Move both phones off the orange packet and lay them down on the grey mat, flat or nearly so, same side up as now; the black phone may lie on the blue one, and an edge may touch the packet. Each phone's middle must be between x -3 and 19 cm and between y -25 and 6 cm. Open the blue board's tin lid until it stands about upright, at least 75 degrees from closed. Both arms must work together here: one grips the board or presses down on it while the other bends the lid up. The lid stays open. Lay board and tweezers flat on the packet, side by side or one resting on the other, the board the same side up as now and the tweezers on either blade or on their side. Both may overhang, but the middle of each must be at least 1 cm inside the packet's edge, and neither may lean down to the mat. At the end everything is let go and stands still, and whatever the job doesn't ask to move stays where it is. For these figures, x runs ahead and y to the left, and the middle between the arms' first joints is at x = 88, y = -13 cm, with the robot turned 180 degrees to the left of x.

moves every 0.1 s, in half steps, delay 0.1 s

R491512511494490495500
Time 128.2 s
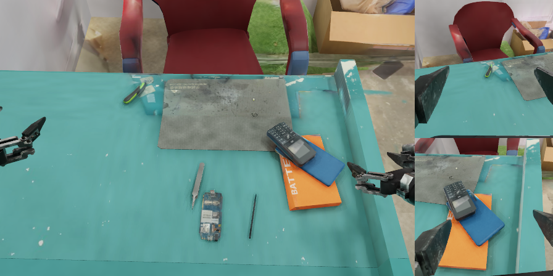C554 R580669359477555580596501527089e637613219 L417636363528527592596497472088e360645215

R481526524489480493500
R476528540486474495500
R473526545486472495500
R471526549486472495500
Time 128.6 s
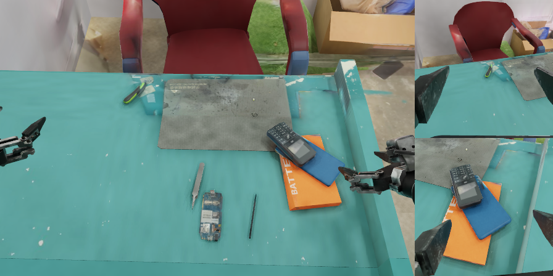C554 R576675363468564570591498542089e637627227 L417636363528527592596497472088e360645215

R473536549481466486500e487438605
R472544553478460482500e479430625
R476544558476454477500e468428637
R488538555474454475500e460428639
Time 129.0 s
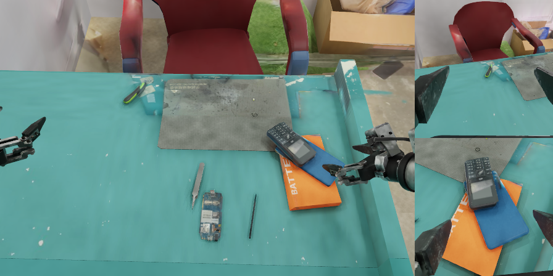C554 R568682369458571557581501559089e635625241 L417636363528527592596497472088e360645215

R499526550478460478500e453436624
R499518544491482489500
R495524532496496496500
R492528519
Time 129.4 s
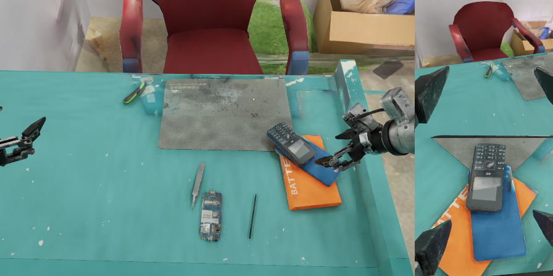C554 R566688377456581538566500575089e628616262 L417636363528527592596497472088e360645215

R490524515498498498500
R495516508e488478517
R495514508e490474515
R503512508
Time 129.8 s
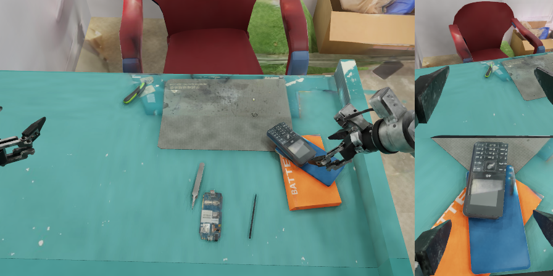C554 R564692379456582537565501576089e625615266 L417636363528527592596497472088e360645215

R499512508
R497512508
R495516508
R497516506e489482513
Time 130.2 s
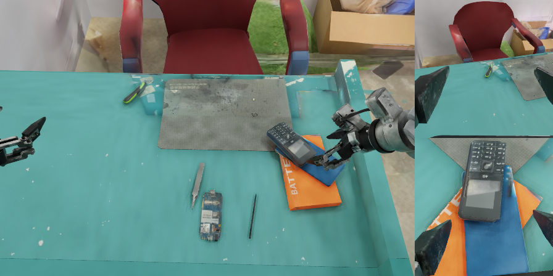C554 R563694381457582537565500576089e624613268 L417636363528527592596497472088e360645215

R500510502e491480509
R506502501
R504498504
hold
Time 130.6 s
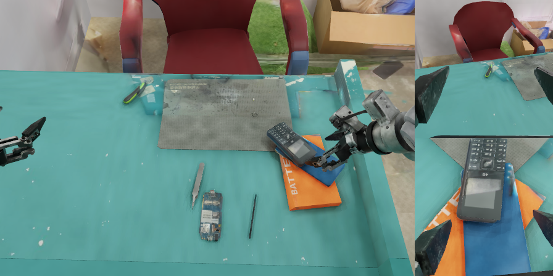C554 R563696381457582537565500576089e623611269 L417636363528527592596497472088e360645215

hold
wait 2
R504514496
R507530493500502502500
R507542491
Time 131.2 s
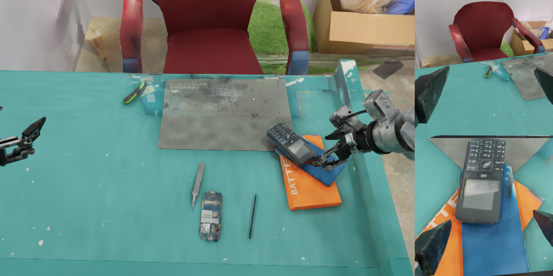C554 R563697382456582537565500576089e623611269 L417636363528527592596497472088e360645215

R505544492
R500534496e493494509
R500526496e493488509
R504514498498500498460
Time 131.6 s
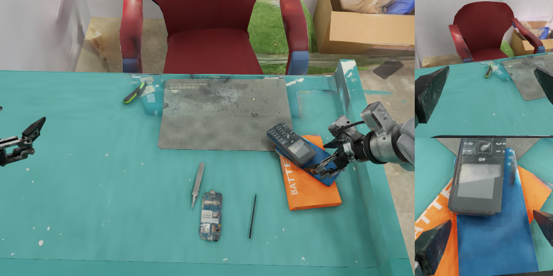C554 R564704381456582537566501575089e623613270 L417636363528527592596497472088e360645215

R502504500500500498460
R500500500500500498460
R500500500500500500460
R500500500500500500460
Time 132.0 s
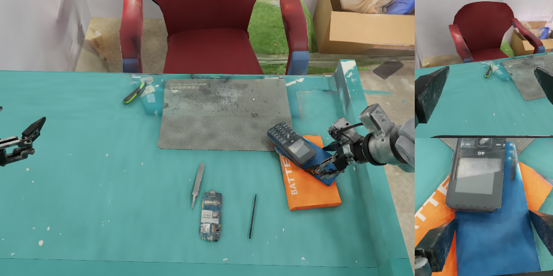C554 R564705381457582537566501575080e622612270 L417636363528527592596497472088e360645215

hold
R500488500
R500476500
R498460500
R498450502
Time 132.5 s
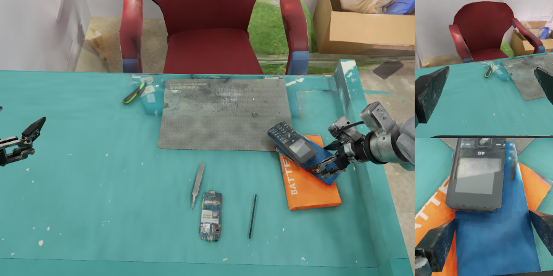C554 R565703380457583536566501575080e623611270 L417636363528527592596497472088e360645215

R498464504
R497480506e498484500
R498492502e498488502
R498494504
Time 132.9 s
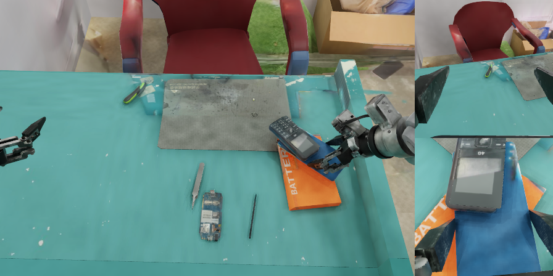C554 R565698380457583537566501575080e623608269 L417636363528527592596497472088e360645215

R496494504
R496494504
R498494502
R498496502
R498496502
hold
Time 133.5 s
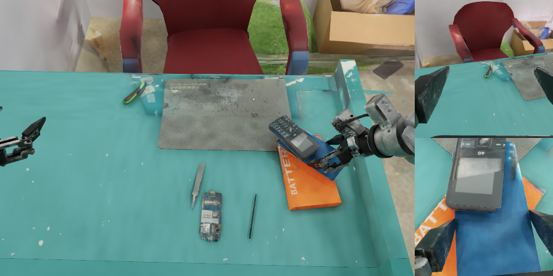C554 R564698380457582537566501575080e622608269 L417636363528527592596497472088e360645215

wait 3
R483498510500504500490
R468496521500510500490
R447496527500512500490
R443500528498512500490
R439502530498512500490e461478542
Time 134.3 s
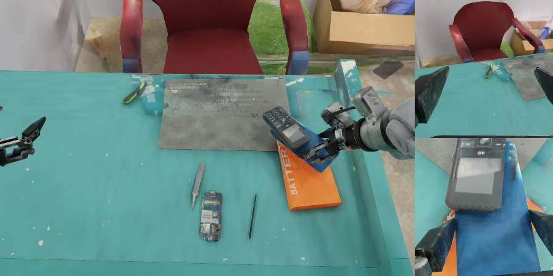C554 R558696386460582541572500569080e620607273 L417636363528527592596497472088e360645215

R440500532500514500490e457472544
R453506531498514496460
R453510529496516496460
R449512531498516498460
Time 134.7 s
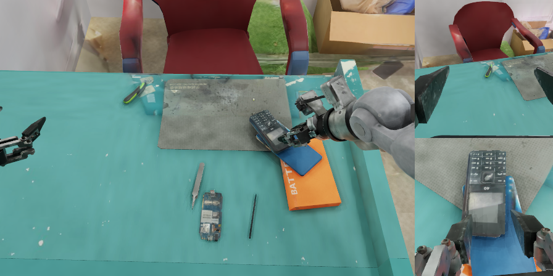C554 R546694393464582545579501561039e613604281 L417636363528527592596497472088e360645215

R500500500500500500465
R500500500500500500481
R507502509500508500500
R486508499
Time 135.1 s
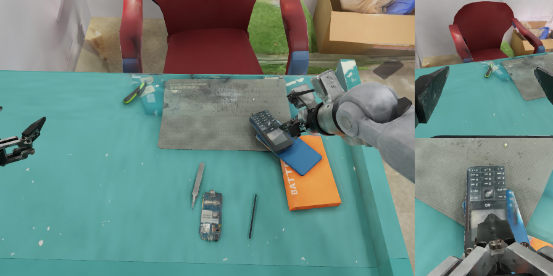C554 R542693397466581548582501557000e610605283 L417636363528527592596497472088e360645215

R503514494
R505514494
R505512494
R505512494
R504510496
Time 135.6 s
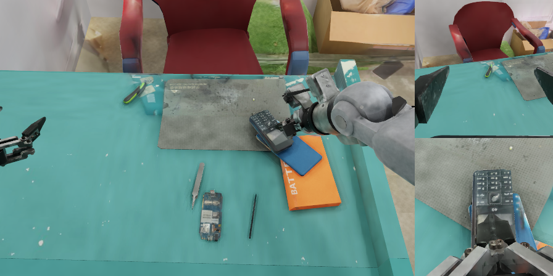C554 R541693396466581548582501557000e609605284 L417636363528527592596497472088e360645215

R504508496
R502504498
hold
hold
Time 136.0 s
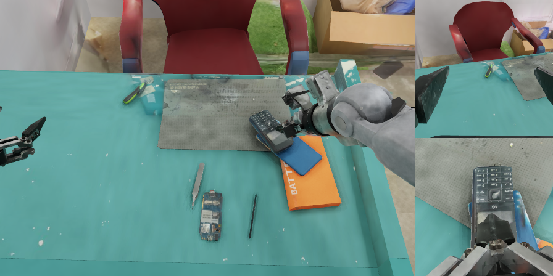C554 R541694396466581547582501557000e609605284 L417636363528527592596497472088e360645215

R515504491500496498540
R526508481498492498540
R531506477498490500540
R526500483500492500540e503464486
R522500486500494500540e497458492
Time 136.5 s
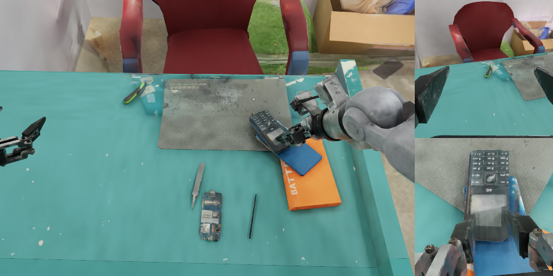C554 R546696392464582544579501562043e611604282 L417636363528527592596497472088e360645215

R520500486500494496538
R511498491500496498524
R507496493500496500511
R509498493500496500500e492472497
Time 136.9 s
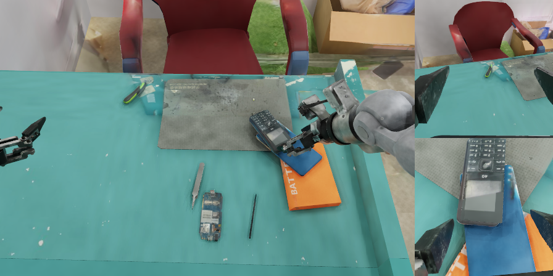C554 R549697390464583542577501564085e611599280 L417636363528527592596497472088e360645215

R511498493500496502500e490468499
R513498493500494498500
R510498497
R504494500
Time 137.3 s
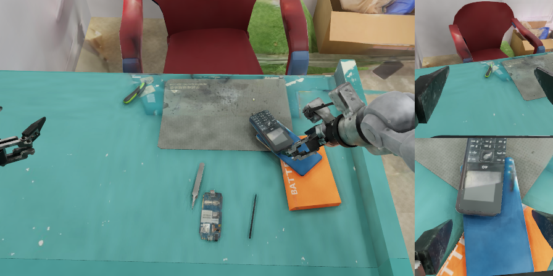C554 R551697388462583541575501567086e610596280 L417636363528527592596497472088e360645215

R500494502e496488500
R498494502e494488501
R498496502
R498496502
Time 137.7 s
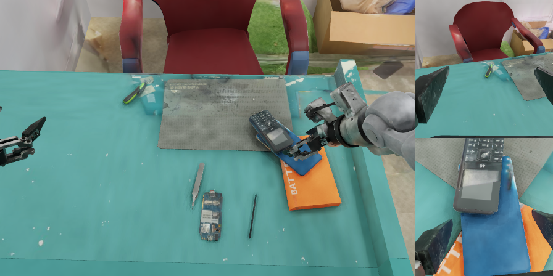C554 R552697388462583541575501567086e610595280 L417636363528527592596497472088e360645215

R498496502
R496496502
hold
hold
hold
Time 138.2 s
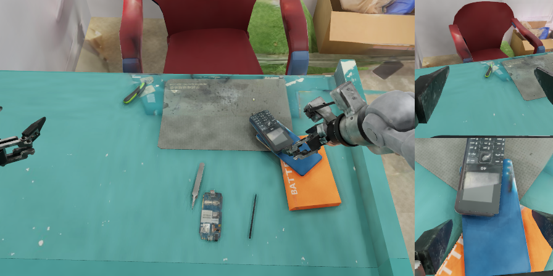C554 R552696388462583541574501567086e610595280 L417636363528527592596497472088e360645215

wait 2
R500516500502502502500
R500532502
R500542496
R500538498
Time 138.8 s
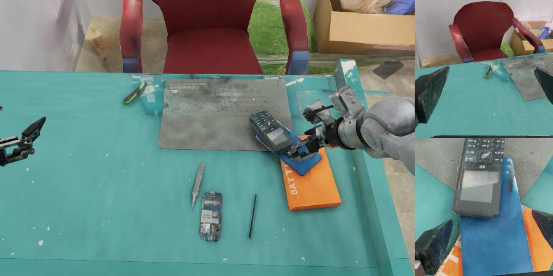C554 R551700389462582542575501566086e610596280 L417636363528527592596497472088e360645215

R502528500
R502524498
R502514500500500500460e493496505
R502508500500500500460e494492503
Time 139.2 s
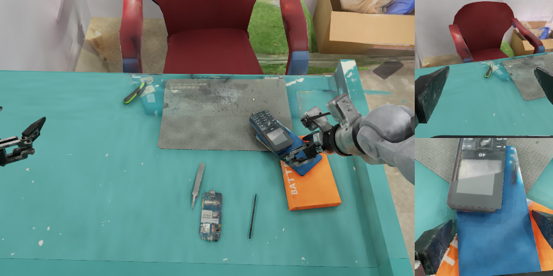C554 R551705388461582542575501566083e609598282 L417636363528527592596497472088e360645215

R504502498500500500460
R504502500500500500460
R504502500500500500460
R502490500
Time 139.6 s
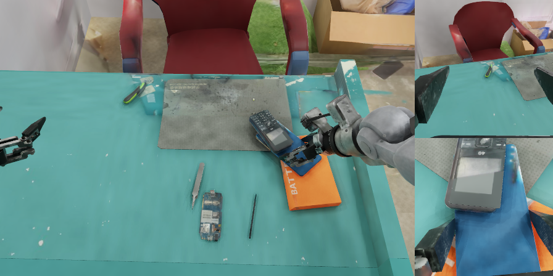C554 R551705389461582542575501567080e609597282 L417636363528527592596497472088e360645215

R502478500
R502462502
R498450504
R498464504
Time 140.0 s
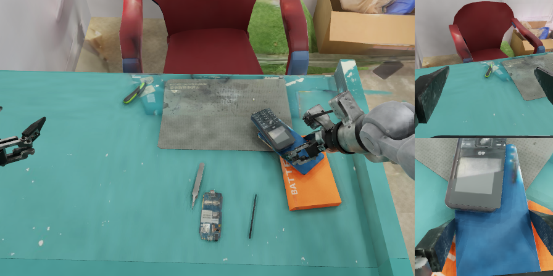C554 R552701388462582542575501566080e609595281 L417636363528527592596497472088e360645215

R496482504e496486498
R496492502e496490500
R496494502
R494492503
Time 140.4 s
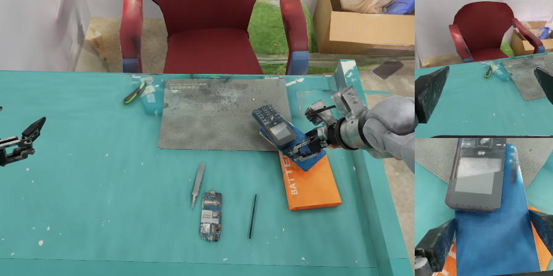C554 R552699388462582542575501566080e609593280 L417636363528527592596497472088e360645215

R496494502
R496494504
R496494502
R498496502
hold
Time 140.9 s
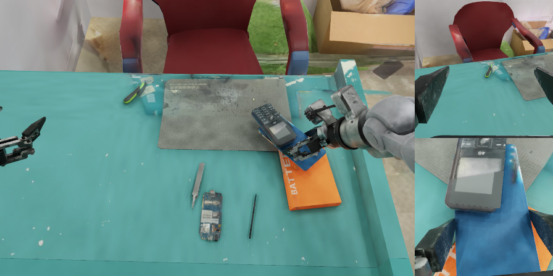C554 R552698388461582542575501566080e609593280 L417636363528527592596497472088e360645215

hold
hold
R481498512500506500490
R463496524500510500490
R445498530500512498490
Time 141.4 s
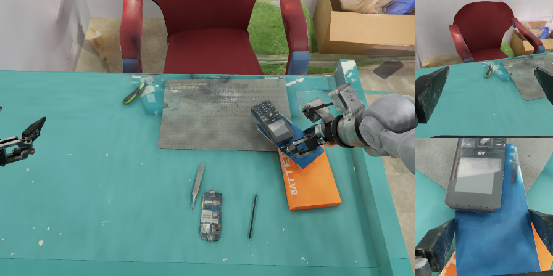C554 R549697390462582544577501564080e607593282 L417636363528527592596497472088e360645215

R444500536500514498490
R440502536498514500490
R442504538498514500490e439494542
R442506538500514498490e435494542
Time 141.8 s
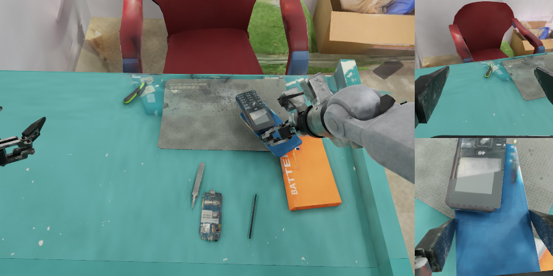C554 R537696397467582547583502555080e599594289 L417636363528527592596497472088e360645215

R446510539500514496490
R446516539500514498490
R444520538500514498490
R444526534498514498490
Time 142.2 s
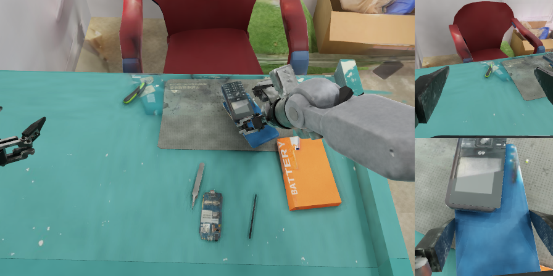C554 R526698406473582551589501546080e586594297 L417636363528527592596497472088e360645215

R446530535498516500490e430522535
R455532532500510500490e439524528
R465534527
R480534520
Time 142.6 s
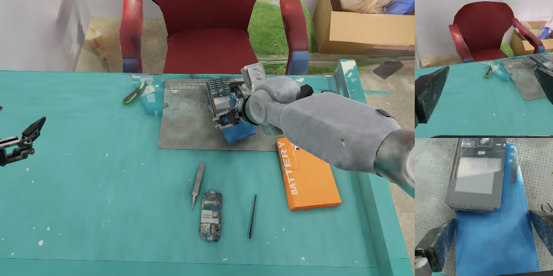C554 R514703412477582552592501539080e574599303 L417636363528527592596497472088e360645215

R484532516
R491526511
R497524506
R504514502500500498514
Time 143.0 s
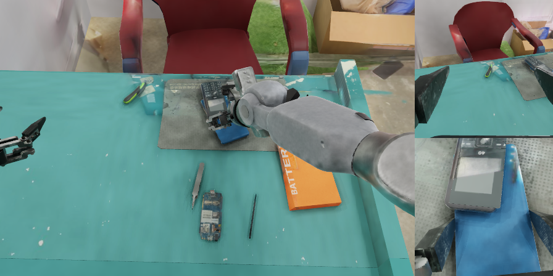C554 R511708414477582552592501538080e569604305 L417636363528527592596497472088e360645215

R506508501500500498508
R506504501500500500507
R506504499
R506506499
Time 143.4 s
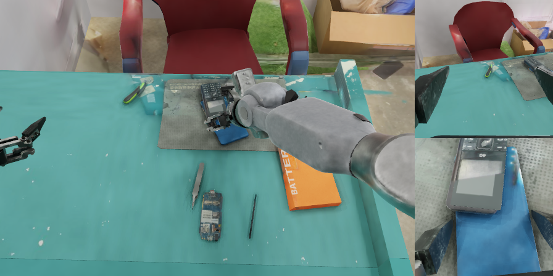C554 R510709415477582553592501539086e569604305 L417636363528527592596497472088e360645215

R506506499
R506506499
R506484499
R504462498
R493448485500508500500
R483448468498514500500
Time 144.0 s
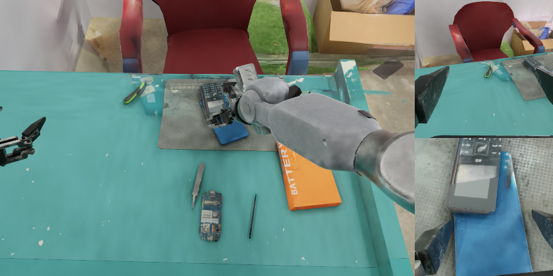C554 R512704414479582553593500536086e570602305 L417636363528527592596497472088e360645215

R469464447496514500500
R466476438496518500500
R465484432496520500460
R463484432496522502460e514504497
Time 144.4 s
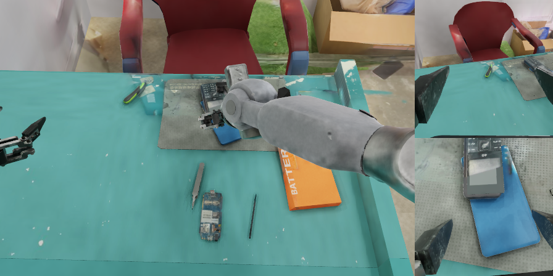C554 R509698405488584553598500522082e571596303 L417636363528527592596497472088e360645215

R463486432496522502460e518520502
R457492427496522504472
R459500427494520501484
R461502430494520499492e497536512
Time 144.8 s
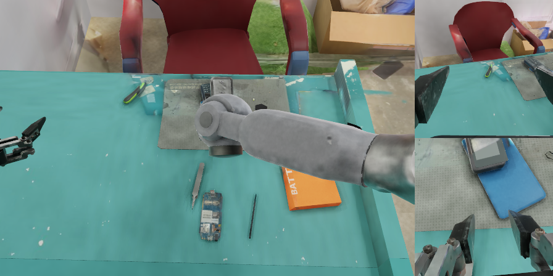C554 R504696392498585553600501503036e573597303 L417636363528527592596497472088e360645215

R463502432496522500500e499552514
R457514429493522505500
R469512453496512504500
R477510466498506500500e499544508
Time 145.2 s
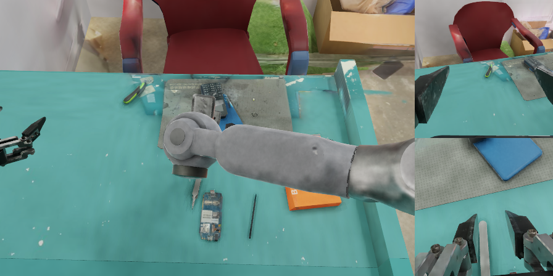C554 R498696379506586550599501487032e571603305 L417636363528527592596497472088e360645215

R484512464498506500500e505556509
R474518457496506504500
R481512468
R486506480498502502500
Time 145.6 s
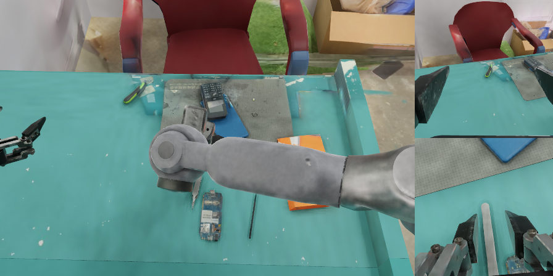C554 R496698374509587549598500481032e570610306 L417636363528527592596497472088e360645215

R490508483e502528502
R491508485e504532502
R488512479
R492508481
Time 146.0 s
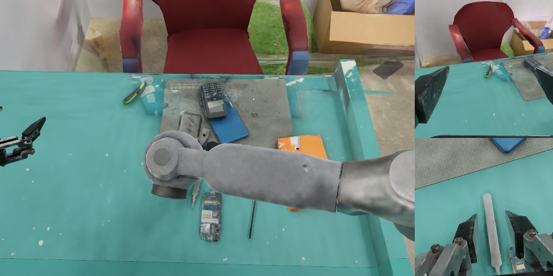C554 R494699371509587549598500481032e570613307 L417636363528527592596497472088e360645215

R492508483
R493508485
R495506491
R497502494
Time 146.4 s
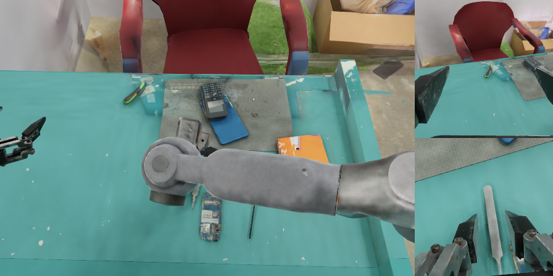C554 R493700368509587548598501480032e570614307 L417636363528527592596497472088e360645215

R496502496
R496502496
R496502496
R496502496
R498502498
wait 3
R500516498500498500500
R502532496502496500500
R505540494
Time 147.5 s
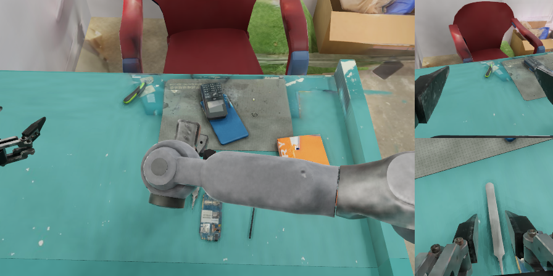C554 R493701368508587549598501482032e570615307 L417636363528527592596497472088e360645215

R507536495
R504526498
R504520500
R502512502500500498468
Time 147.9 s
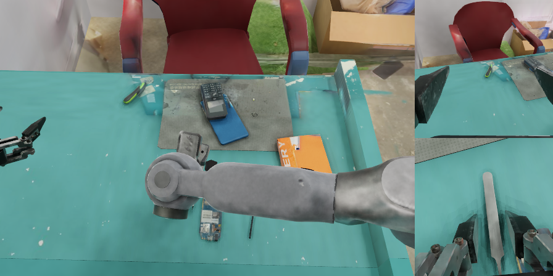C554 R493708367508587549598501483032e570618307 L417636363528527592596497472088e360645215

R502504502500500498468e500512500
R502500502500500500478e502512500
R500500502498500502488
R504500502500500500488
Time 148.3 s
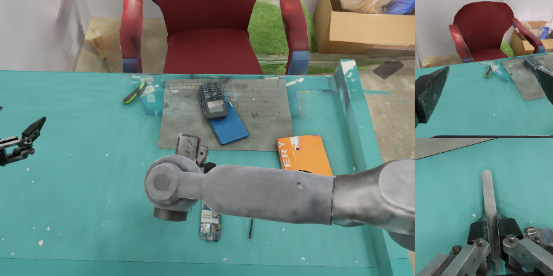C554 R493709367508587549599500483012e570619307 L417636363528527592596497472088e360645215

R502500502500502500488
R502488502
R502476502
R500460504
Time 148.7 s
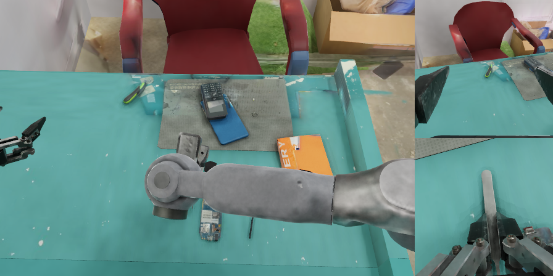C554 R493708367509587548598500482012e570619307 L417636363528527592596497472088e360645215

R500450504
R498466504
R498484504
R500496500
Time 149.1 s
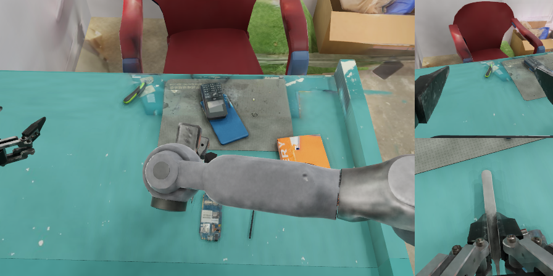C554 R493702367509587549598500482012e571616307 L417636363528527592596497472088e360645215

hold
R500496500
R500496500
hold
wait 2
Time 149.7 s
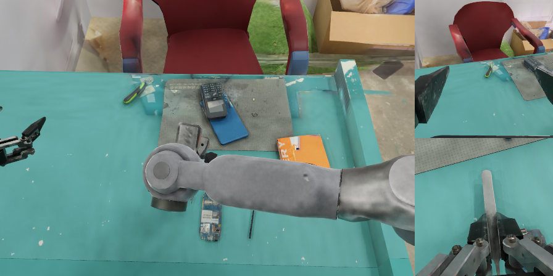C554 R493701367509587549598500482012e571616306 L417636363528527592596497472088e360645215

hold
R517496508500504500490 L511510495505508507460
R537492516500506500490 L523520490509516515460
R556490524500510500490 L530530485510520519460e500490476
R564488525500514500490 L534530483514522522460e498484476
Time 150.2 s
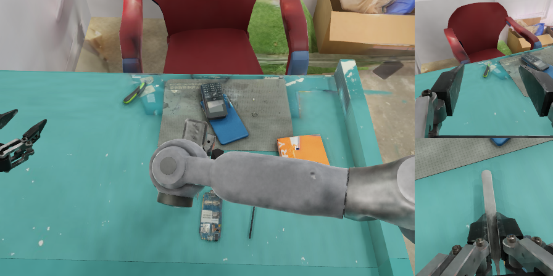C554 R498700369510587548598500480012e574615306 L421638361533524591593506464053e361646213

R566488525500514500490 L536538482512522523469
R565488529502514500490 L538538482512524523481
R567490529502514500490 L538536482514524522493
R570492527500514500490 L534540481512522521500
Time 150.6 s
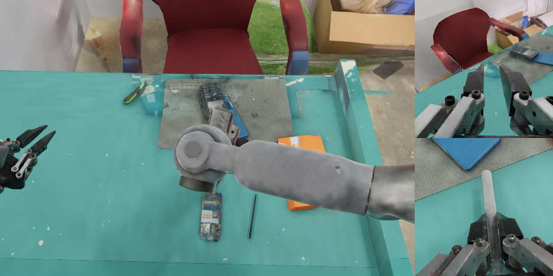C554 R511698374514587548596500471012e580614303 L429644358545521587583527451017e361644210

R570494527500514500490 L534542481512522521500
R569496529500514500490 L534538483512524523500
R570498527500514500490 L534540483512524523500
R570500527500514500490 L534538485514524524500
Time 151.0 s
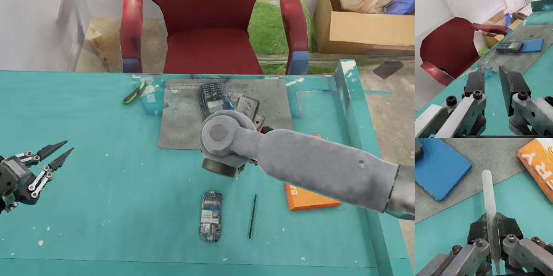C554 R524697379518587546593500462012e586614301 L436651354556521580567546441017e360642210

R570506527500512500490 L534540483512524523500
R570508527500514500490 L534538483512522523500
R570512525500516500490 L534538483514522524500
R568516525500516500490 L536540482514524524500
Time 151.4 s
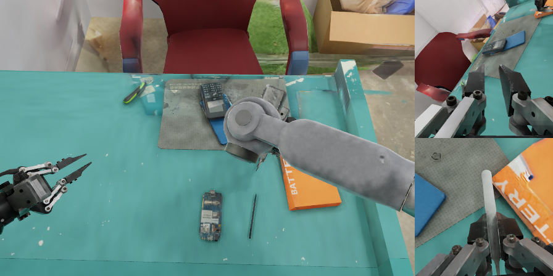C554 R537697384522587545589501454012e591614299 L444658350565523572547562437017e359636213

R562520520498510500490 L534540483512524523500
R556522520e519522490 L532538483512522523500
R547524515e517524492 L532538483514522524500
R535526510 L534538481514524524500
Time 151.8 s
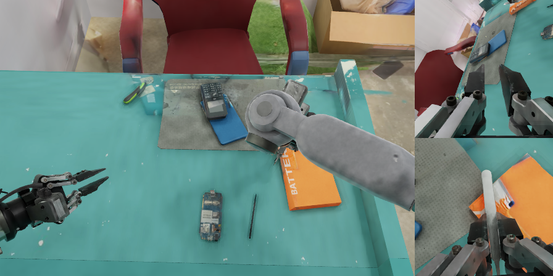C554 R549699389525587543586500450012e594616297 L452665346573528563523576439017e357627219

R519522506 L534538483512524523500
R510522503 L534538483512524523500
R504518500500502498514 L534540481513524526500
R504512498500502498512 L534540481513522526500
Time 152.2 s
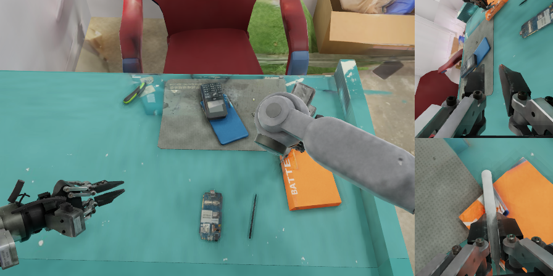C554 R552703390525587543586501449012e596619296 L459672343577535552499584446017e357614229

R500506498500500500510 L534538481512524523500
R500506498 L538534480512524523500
R500484498 L532532485514524524500
R498462496 L532528483514524524500
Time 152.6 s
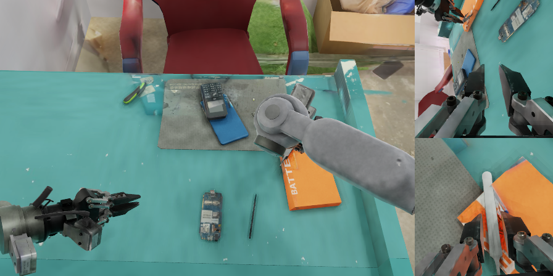C554 R552703390525587543586501449022e596618296 L466679339578545543474586457017e360604240

R473458485500492500540 L525524489514524524500
R451468473500486500540 L521518490514524522500
R440482462500482500540 L521520490512520519500
R438482461500480500522 L523522490510516517500
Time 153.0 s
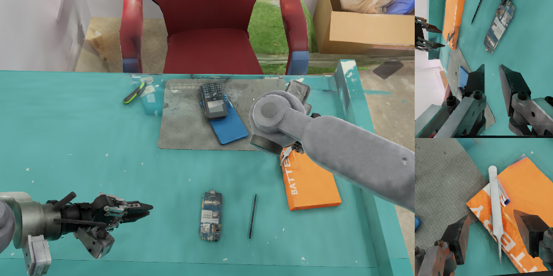C554 R546697386523587544589500454056e596616296 L471685336577554535454584472017e363598249

R438482461500480500511 L534532483505510509500
R439482464500480500500 L544542480
R438486461500480500500 L538544478
R436490459500480500500 L530536481
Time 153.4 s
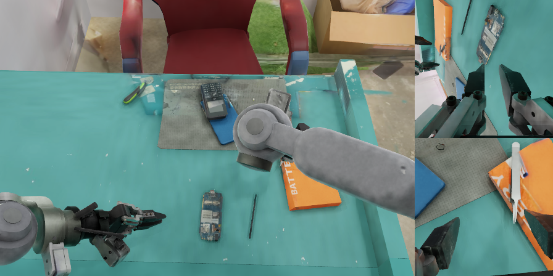C554 R535694378517587547594500466072e596614296 L478691334575557533448582477017e367596257

R436496459500480500500 L517518490
R436498459500480500500 L507506493
R436504459500480500500
R436508461500480500500
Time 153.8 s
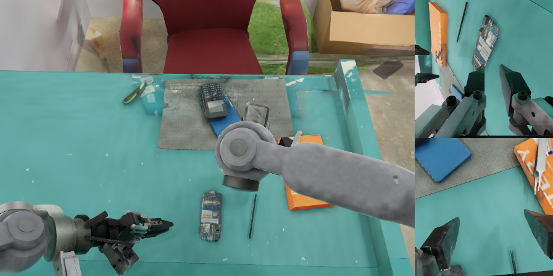C554 R523693370511587548598499479072e594613297 L480695332575557532447582477017e368597260

R436514459500478500500
R440518460500480500500
R463516472498486500500e485488507
R472518477498492500500e483486506
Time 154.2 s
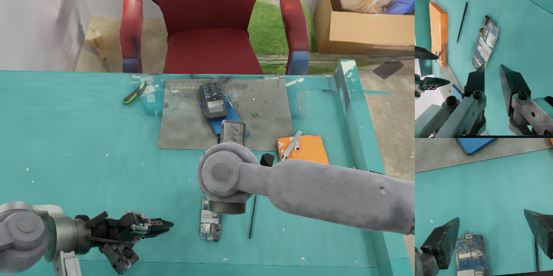C554 R511695363504587550600500493072e591613298 L480695332576557532447582477017e368597260

R476514483
R470516481500494500500
R476514483
R487512487
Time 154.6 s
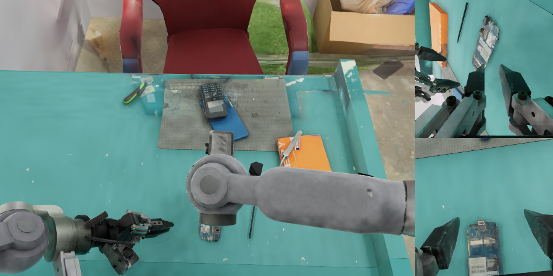C554 R506697360502587550600500496072e588612300 L480695332576557532447582477017e368597260

R489512489
R491514491
R489516489e485492505
R489514489e485490505
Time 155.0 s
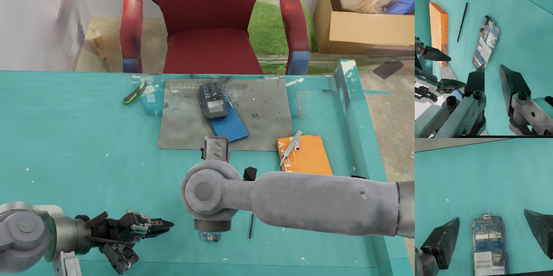C554 R503699358502587550600500496072e587613301 L480695332576557532447582477017e368597260

R491510493
R491508493
R494506495
R496506496
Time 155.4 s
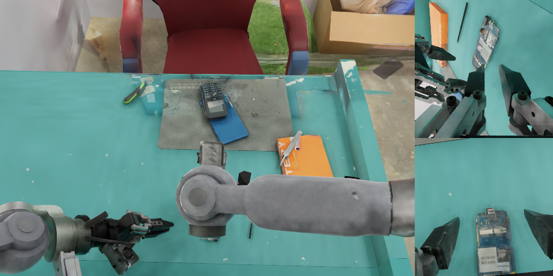C554 R502701357502587550600500497072e585612301 L480695332576557532447582477016e368597260

R498506496
R500504498
R500504498
R500504498
R500504498
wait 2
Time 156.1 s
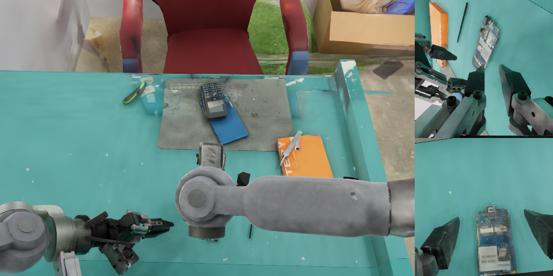C554 R502701357502587550600500497072e584612302 L480695332576557532447582477016e369597261

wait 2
R500516496500502500500 L514510505
R503532492502506498500 L527522511502502500500
R505534490 L529526509
R503524492 L523524508500502500500
R502514498 L519520508
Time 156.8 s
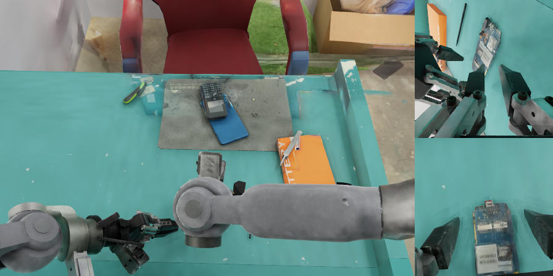C554 R502706356504586550600499494072e583614302 L485698334576557532447582479016e372597267

R500512500 L515516510500502502500
R500508500 L511510507
R500506502e496488502 L509508507
R502506504e496488500 L510510505
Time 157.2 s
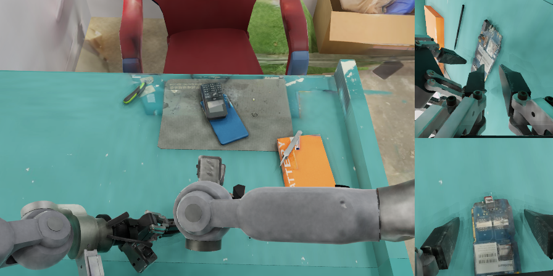C554 R502708355504587550600499495072e583615303 L488701335576557531447582480016e375598272

R503502506 L510510505
R504502504 L509510507500502500500
R502502504 L509508507
R502502504500500500460 L504506504
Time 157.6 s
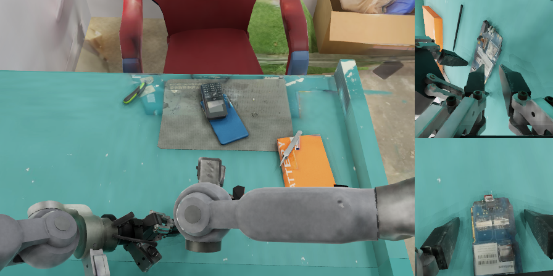C554 R502709355504586550600499495072e582614303 L490703336576557530447582480016e376599275

R502502502500500500460
R506502501500502500460
R504502498500502500460
R504502498498500500460
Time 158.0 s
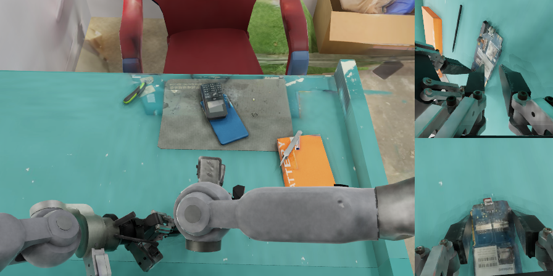C554 R502709356503586551600499494046e582614303 L491703336577557530447582480016e377599275

R502502498498500500460
R502502498
R504502498
R504502498
R502502498
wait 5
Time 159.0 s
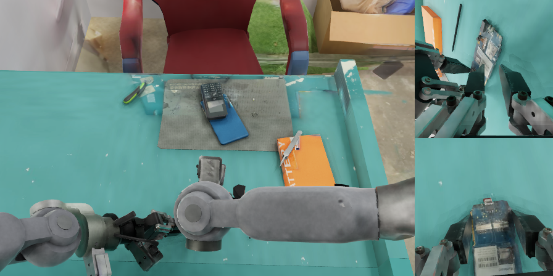C554 R502709356503586551600499494046e582614303 L491703336576557530447582480016e377599276

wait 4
L512504503498498500500
L521508506496494500500
L521510506
L516512504
L512510505
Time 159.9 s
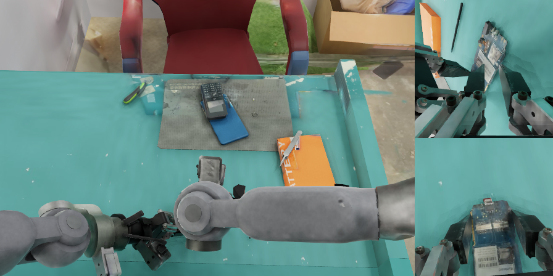C554 R502709356503586551600500494046e582614303 L494705337576557531447582477016e380600279

L510506505
L508504505
L508504505
L508502503
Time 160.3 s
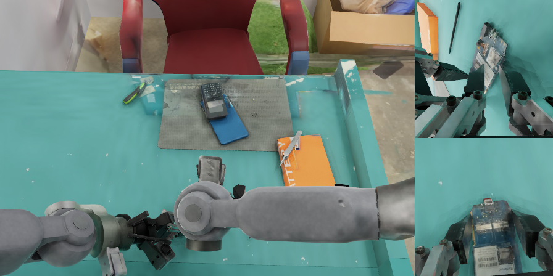C554 R502709356503586551600500494046e582614303 L496707338576558531447582477016e381600281

L506502503
L506500503
L506500503
L506500503
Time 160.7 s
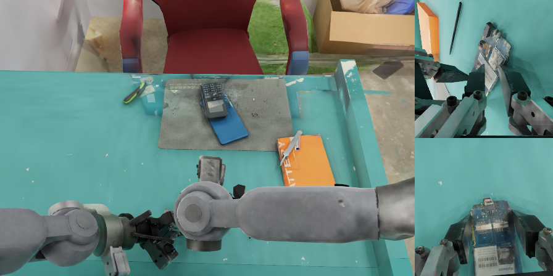C554 R502709356503586551600499494046e582614303 L497707338576557531447582477016e382601282

L506498503
L504496502
L504496502
L502494498502500496500
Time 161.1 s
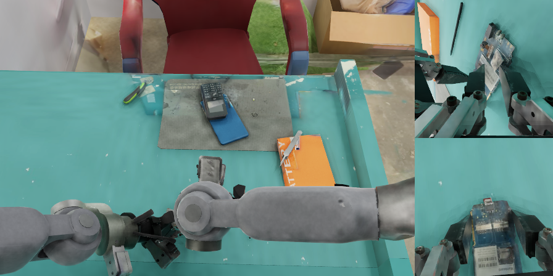C554 R502709356503586551600499494046e582614303 L498707338576557531447582477016e383601283

L503490494503500492500
L501490490505500486500
L503492490506500484500
L503498490503500486500
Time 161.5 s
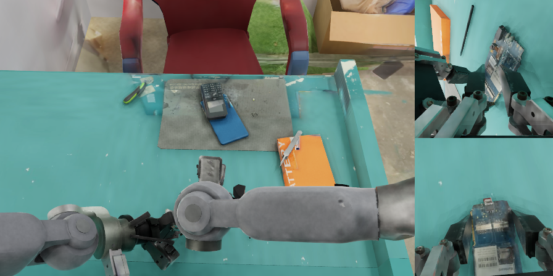C554 R502709356503586551600499494046e582614303 L499704338580550533454586480016e381603282

L505496492505500486500
L504498496505500486500
L504500498505500486500
L502500502503498492500
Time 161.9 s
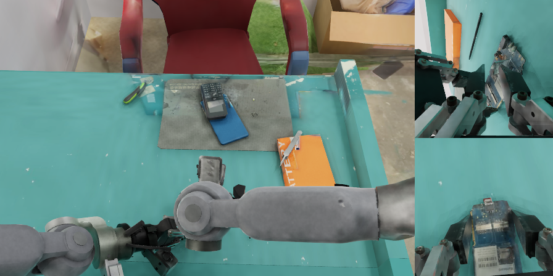C554 R502709356503586551600499494046e582614303 L501704336585541534463591484016e379608281

hold
L494496499
L488494497
L483494492500500502500
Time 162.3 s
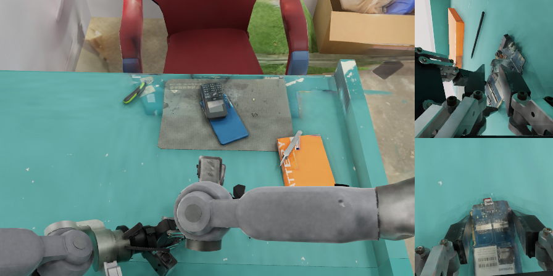C554 R502709356503586551600499494046e582614303 L500704336585539535465592484016e379609281

L481496490
L483496490500502504500
L489498493
L490494495
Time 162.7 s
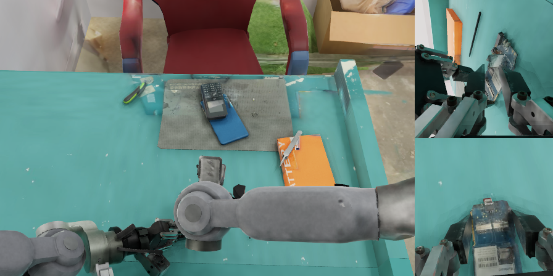C554 R502709356503586551600499494046e582614303 L497703335585540534463592484016e376608278

L487498493500500502500
L485498492
L489496493498500502500
L492498495
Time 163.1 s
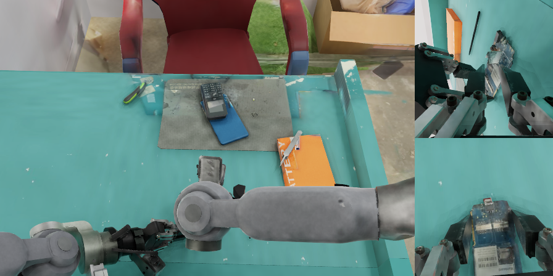C554 R502709356503586551600499494046e582614303 L494702334584541534462591483016e375607276

hold
hold
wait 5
R506482501 L490488495
R508462501 L481474492
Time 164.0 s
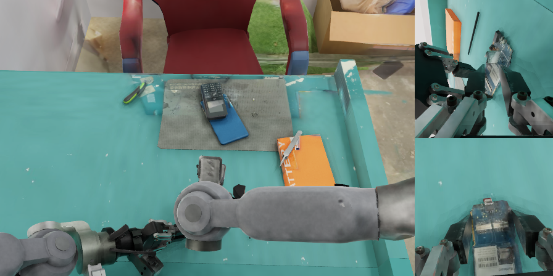C554 R502709355504587550600499494046e583614302 L493702333584542534462591483016e374606274

R519444514 L475468491
R528434525 L475468489
R543440529 L486480495
R547448529 L498492500
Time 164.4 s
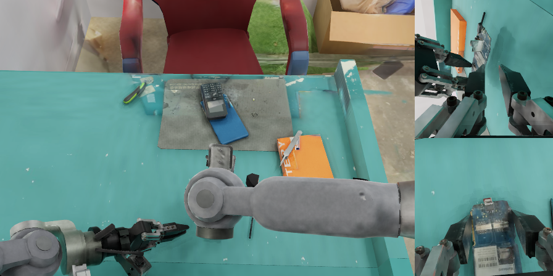C554 R508701357504587549600498494046e588610300 L489696332584542534462591483016e370604267

R551458529
R555466532
R559472532
R561474530504502500490
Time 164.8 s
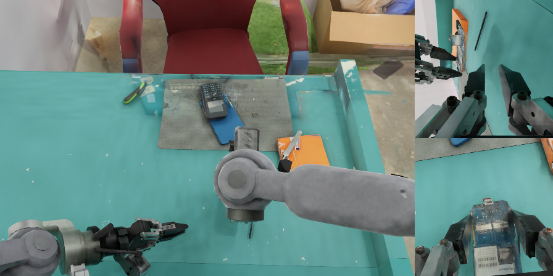C554 R519695361504587549600499494046e597607294 L488696332584542534462591483016e369603266

R563480531
R561482532
R565488533e539514472
R565490535e537518472
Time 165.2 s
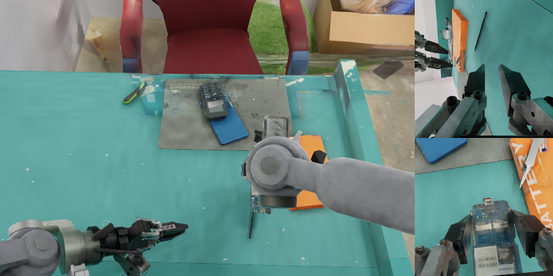C554 R532693366504587549600499494046e605607288 L488696332584542534462591483016e369603266

R563498533
R563500533
R565504531502504498490
R565508529
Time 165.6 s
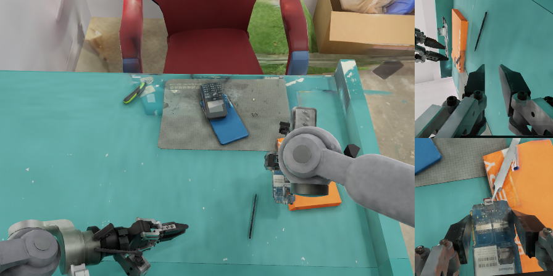C554 R544694371504587550600499493046e612609282 L488696332584542534462591483016e369603266

R559512528
R560514526
R552518523
R546522521
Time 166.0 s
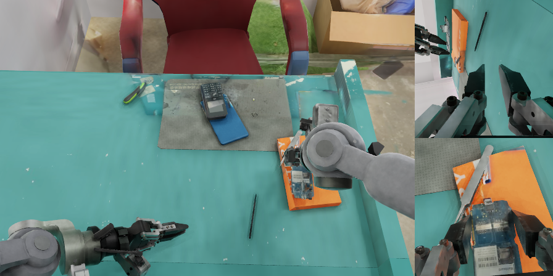C554 R556698376505587550600498493046e616611279 L488696332584542534462591483016e369603266

R535522516
R527520513
R513516509
R507514507
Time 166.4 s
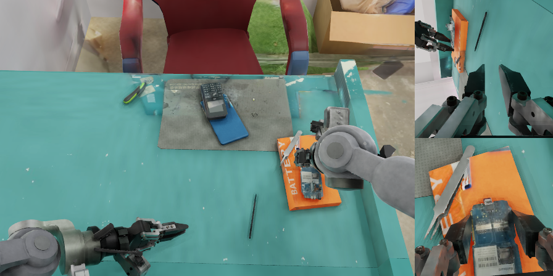C554 R561703378505587549600498492046e617613277 L488696332584542534462591483016e369603266

R501506506502500500514
R501498506502500500513
R501496506502500500511
R500496504
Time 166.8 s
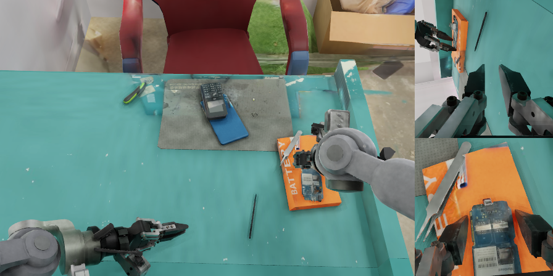C554 R562704378505587549600499492055e617614277 L488696332584542534462591483016e369603266

R499496506
R499494506
R500494504
R500478504
R500460504
R498446504
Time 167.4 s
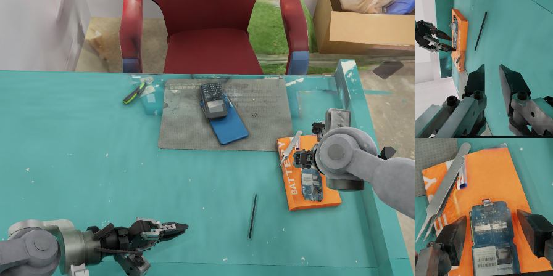C554 R562703378505587549600499492057e617613277 L488696332584542534462591483016e369603266

R498448504e501468494
R498456504e498468496
R500470502
R498476500
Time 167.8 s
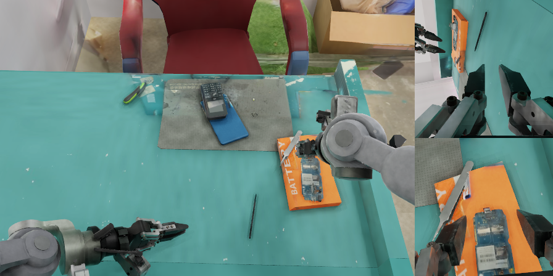C554 R563694379505586550600499491057e618608276 L488696332584542534462591483016e369603266

R498480500
R498480500
R498480500
R496478502e496476498
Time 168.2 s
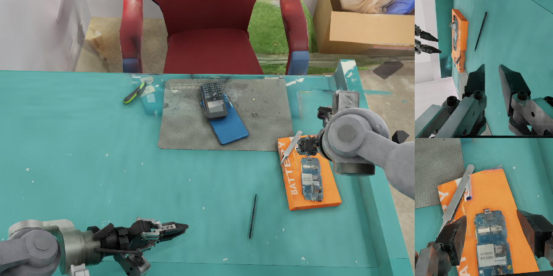C554 R563691378505587550600499492057e618607276 L488696332584542534462591483016e369603266

R498478502e496474498
R500482502
R498490500
R498496500
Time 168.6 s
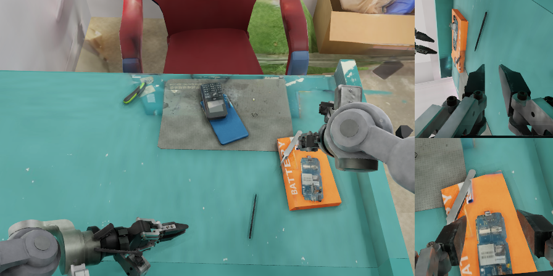C554 R562688379505586550600499491057e617604275 L488696332584542534462591483016e369603266

hold
hold
hold
hold
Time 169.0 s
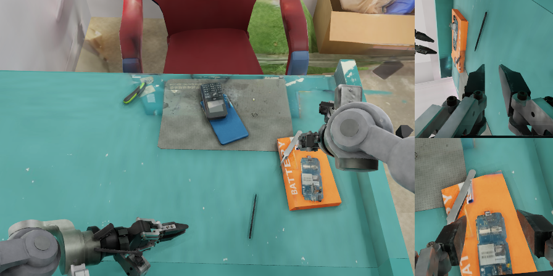C554 R562688379505586550600499492057e617604275 L488696332584542534462591483016e369603266

hold
hold
hold
hold
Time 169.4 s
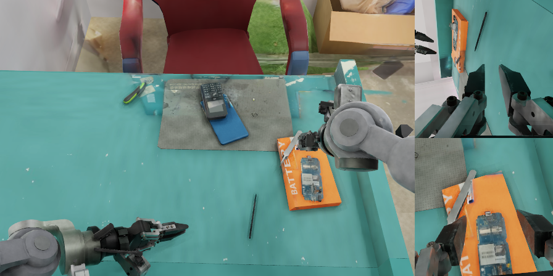C554 R562688379505586550600499492057e617603275 L488696332584542534462591483016e369603266

hold
hold
hold
hold
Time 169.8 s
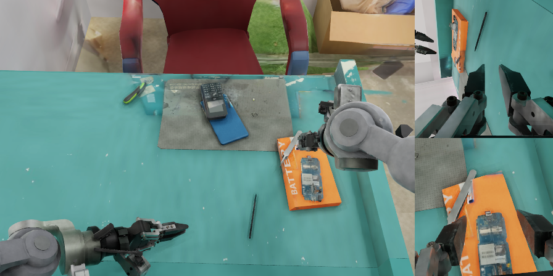C554 R562688379505586550600499492057e617603275 L488696332584542534462591483016e369603266

done
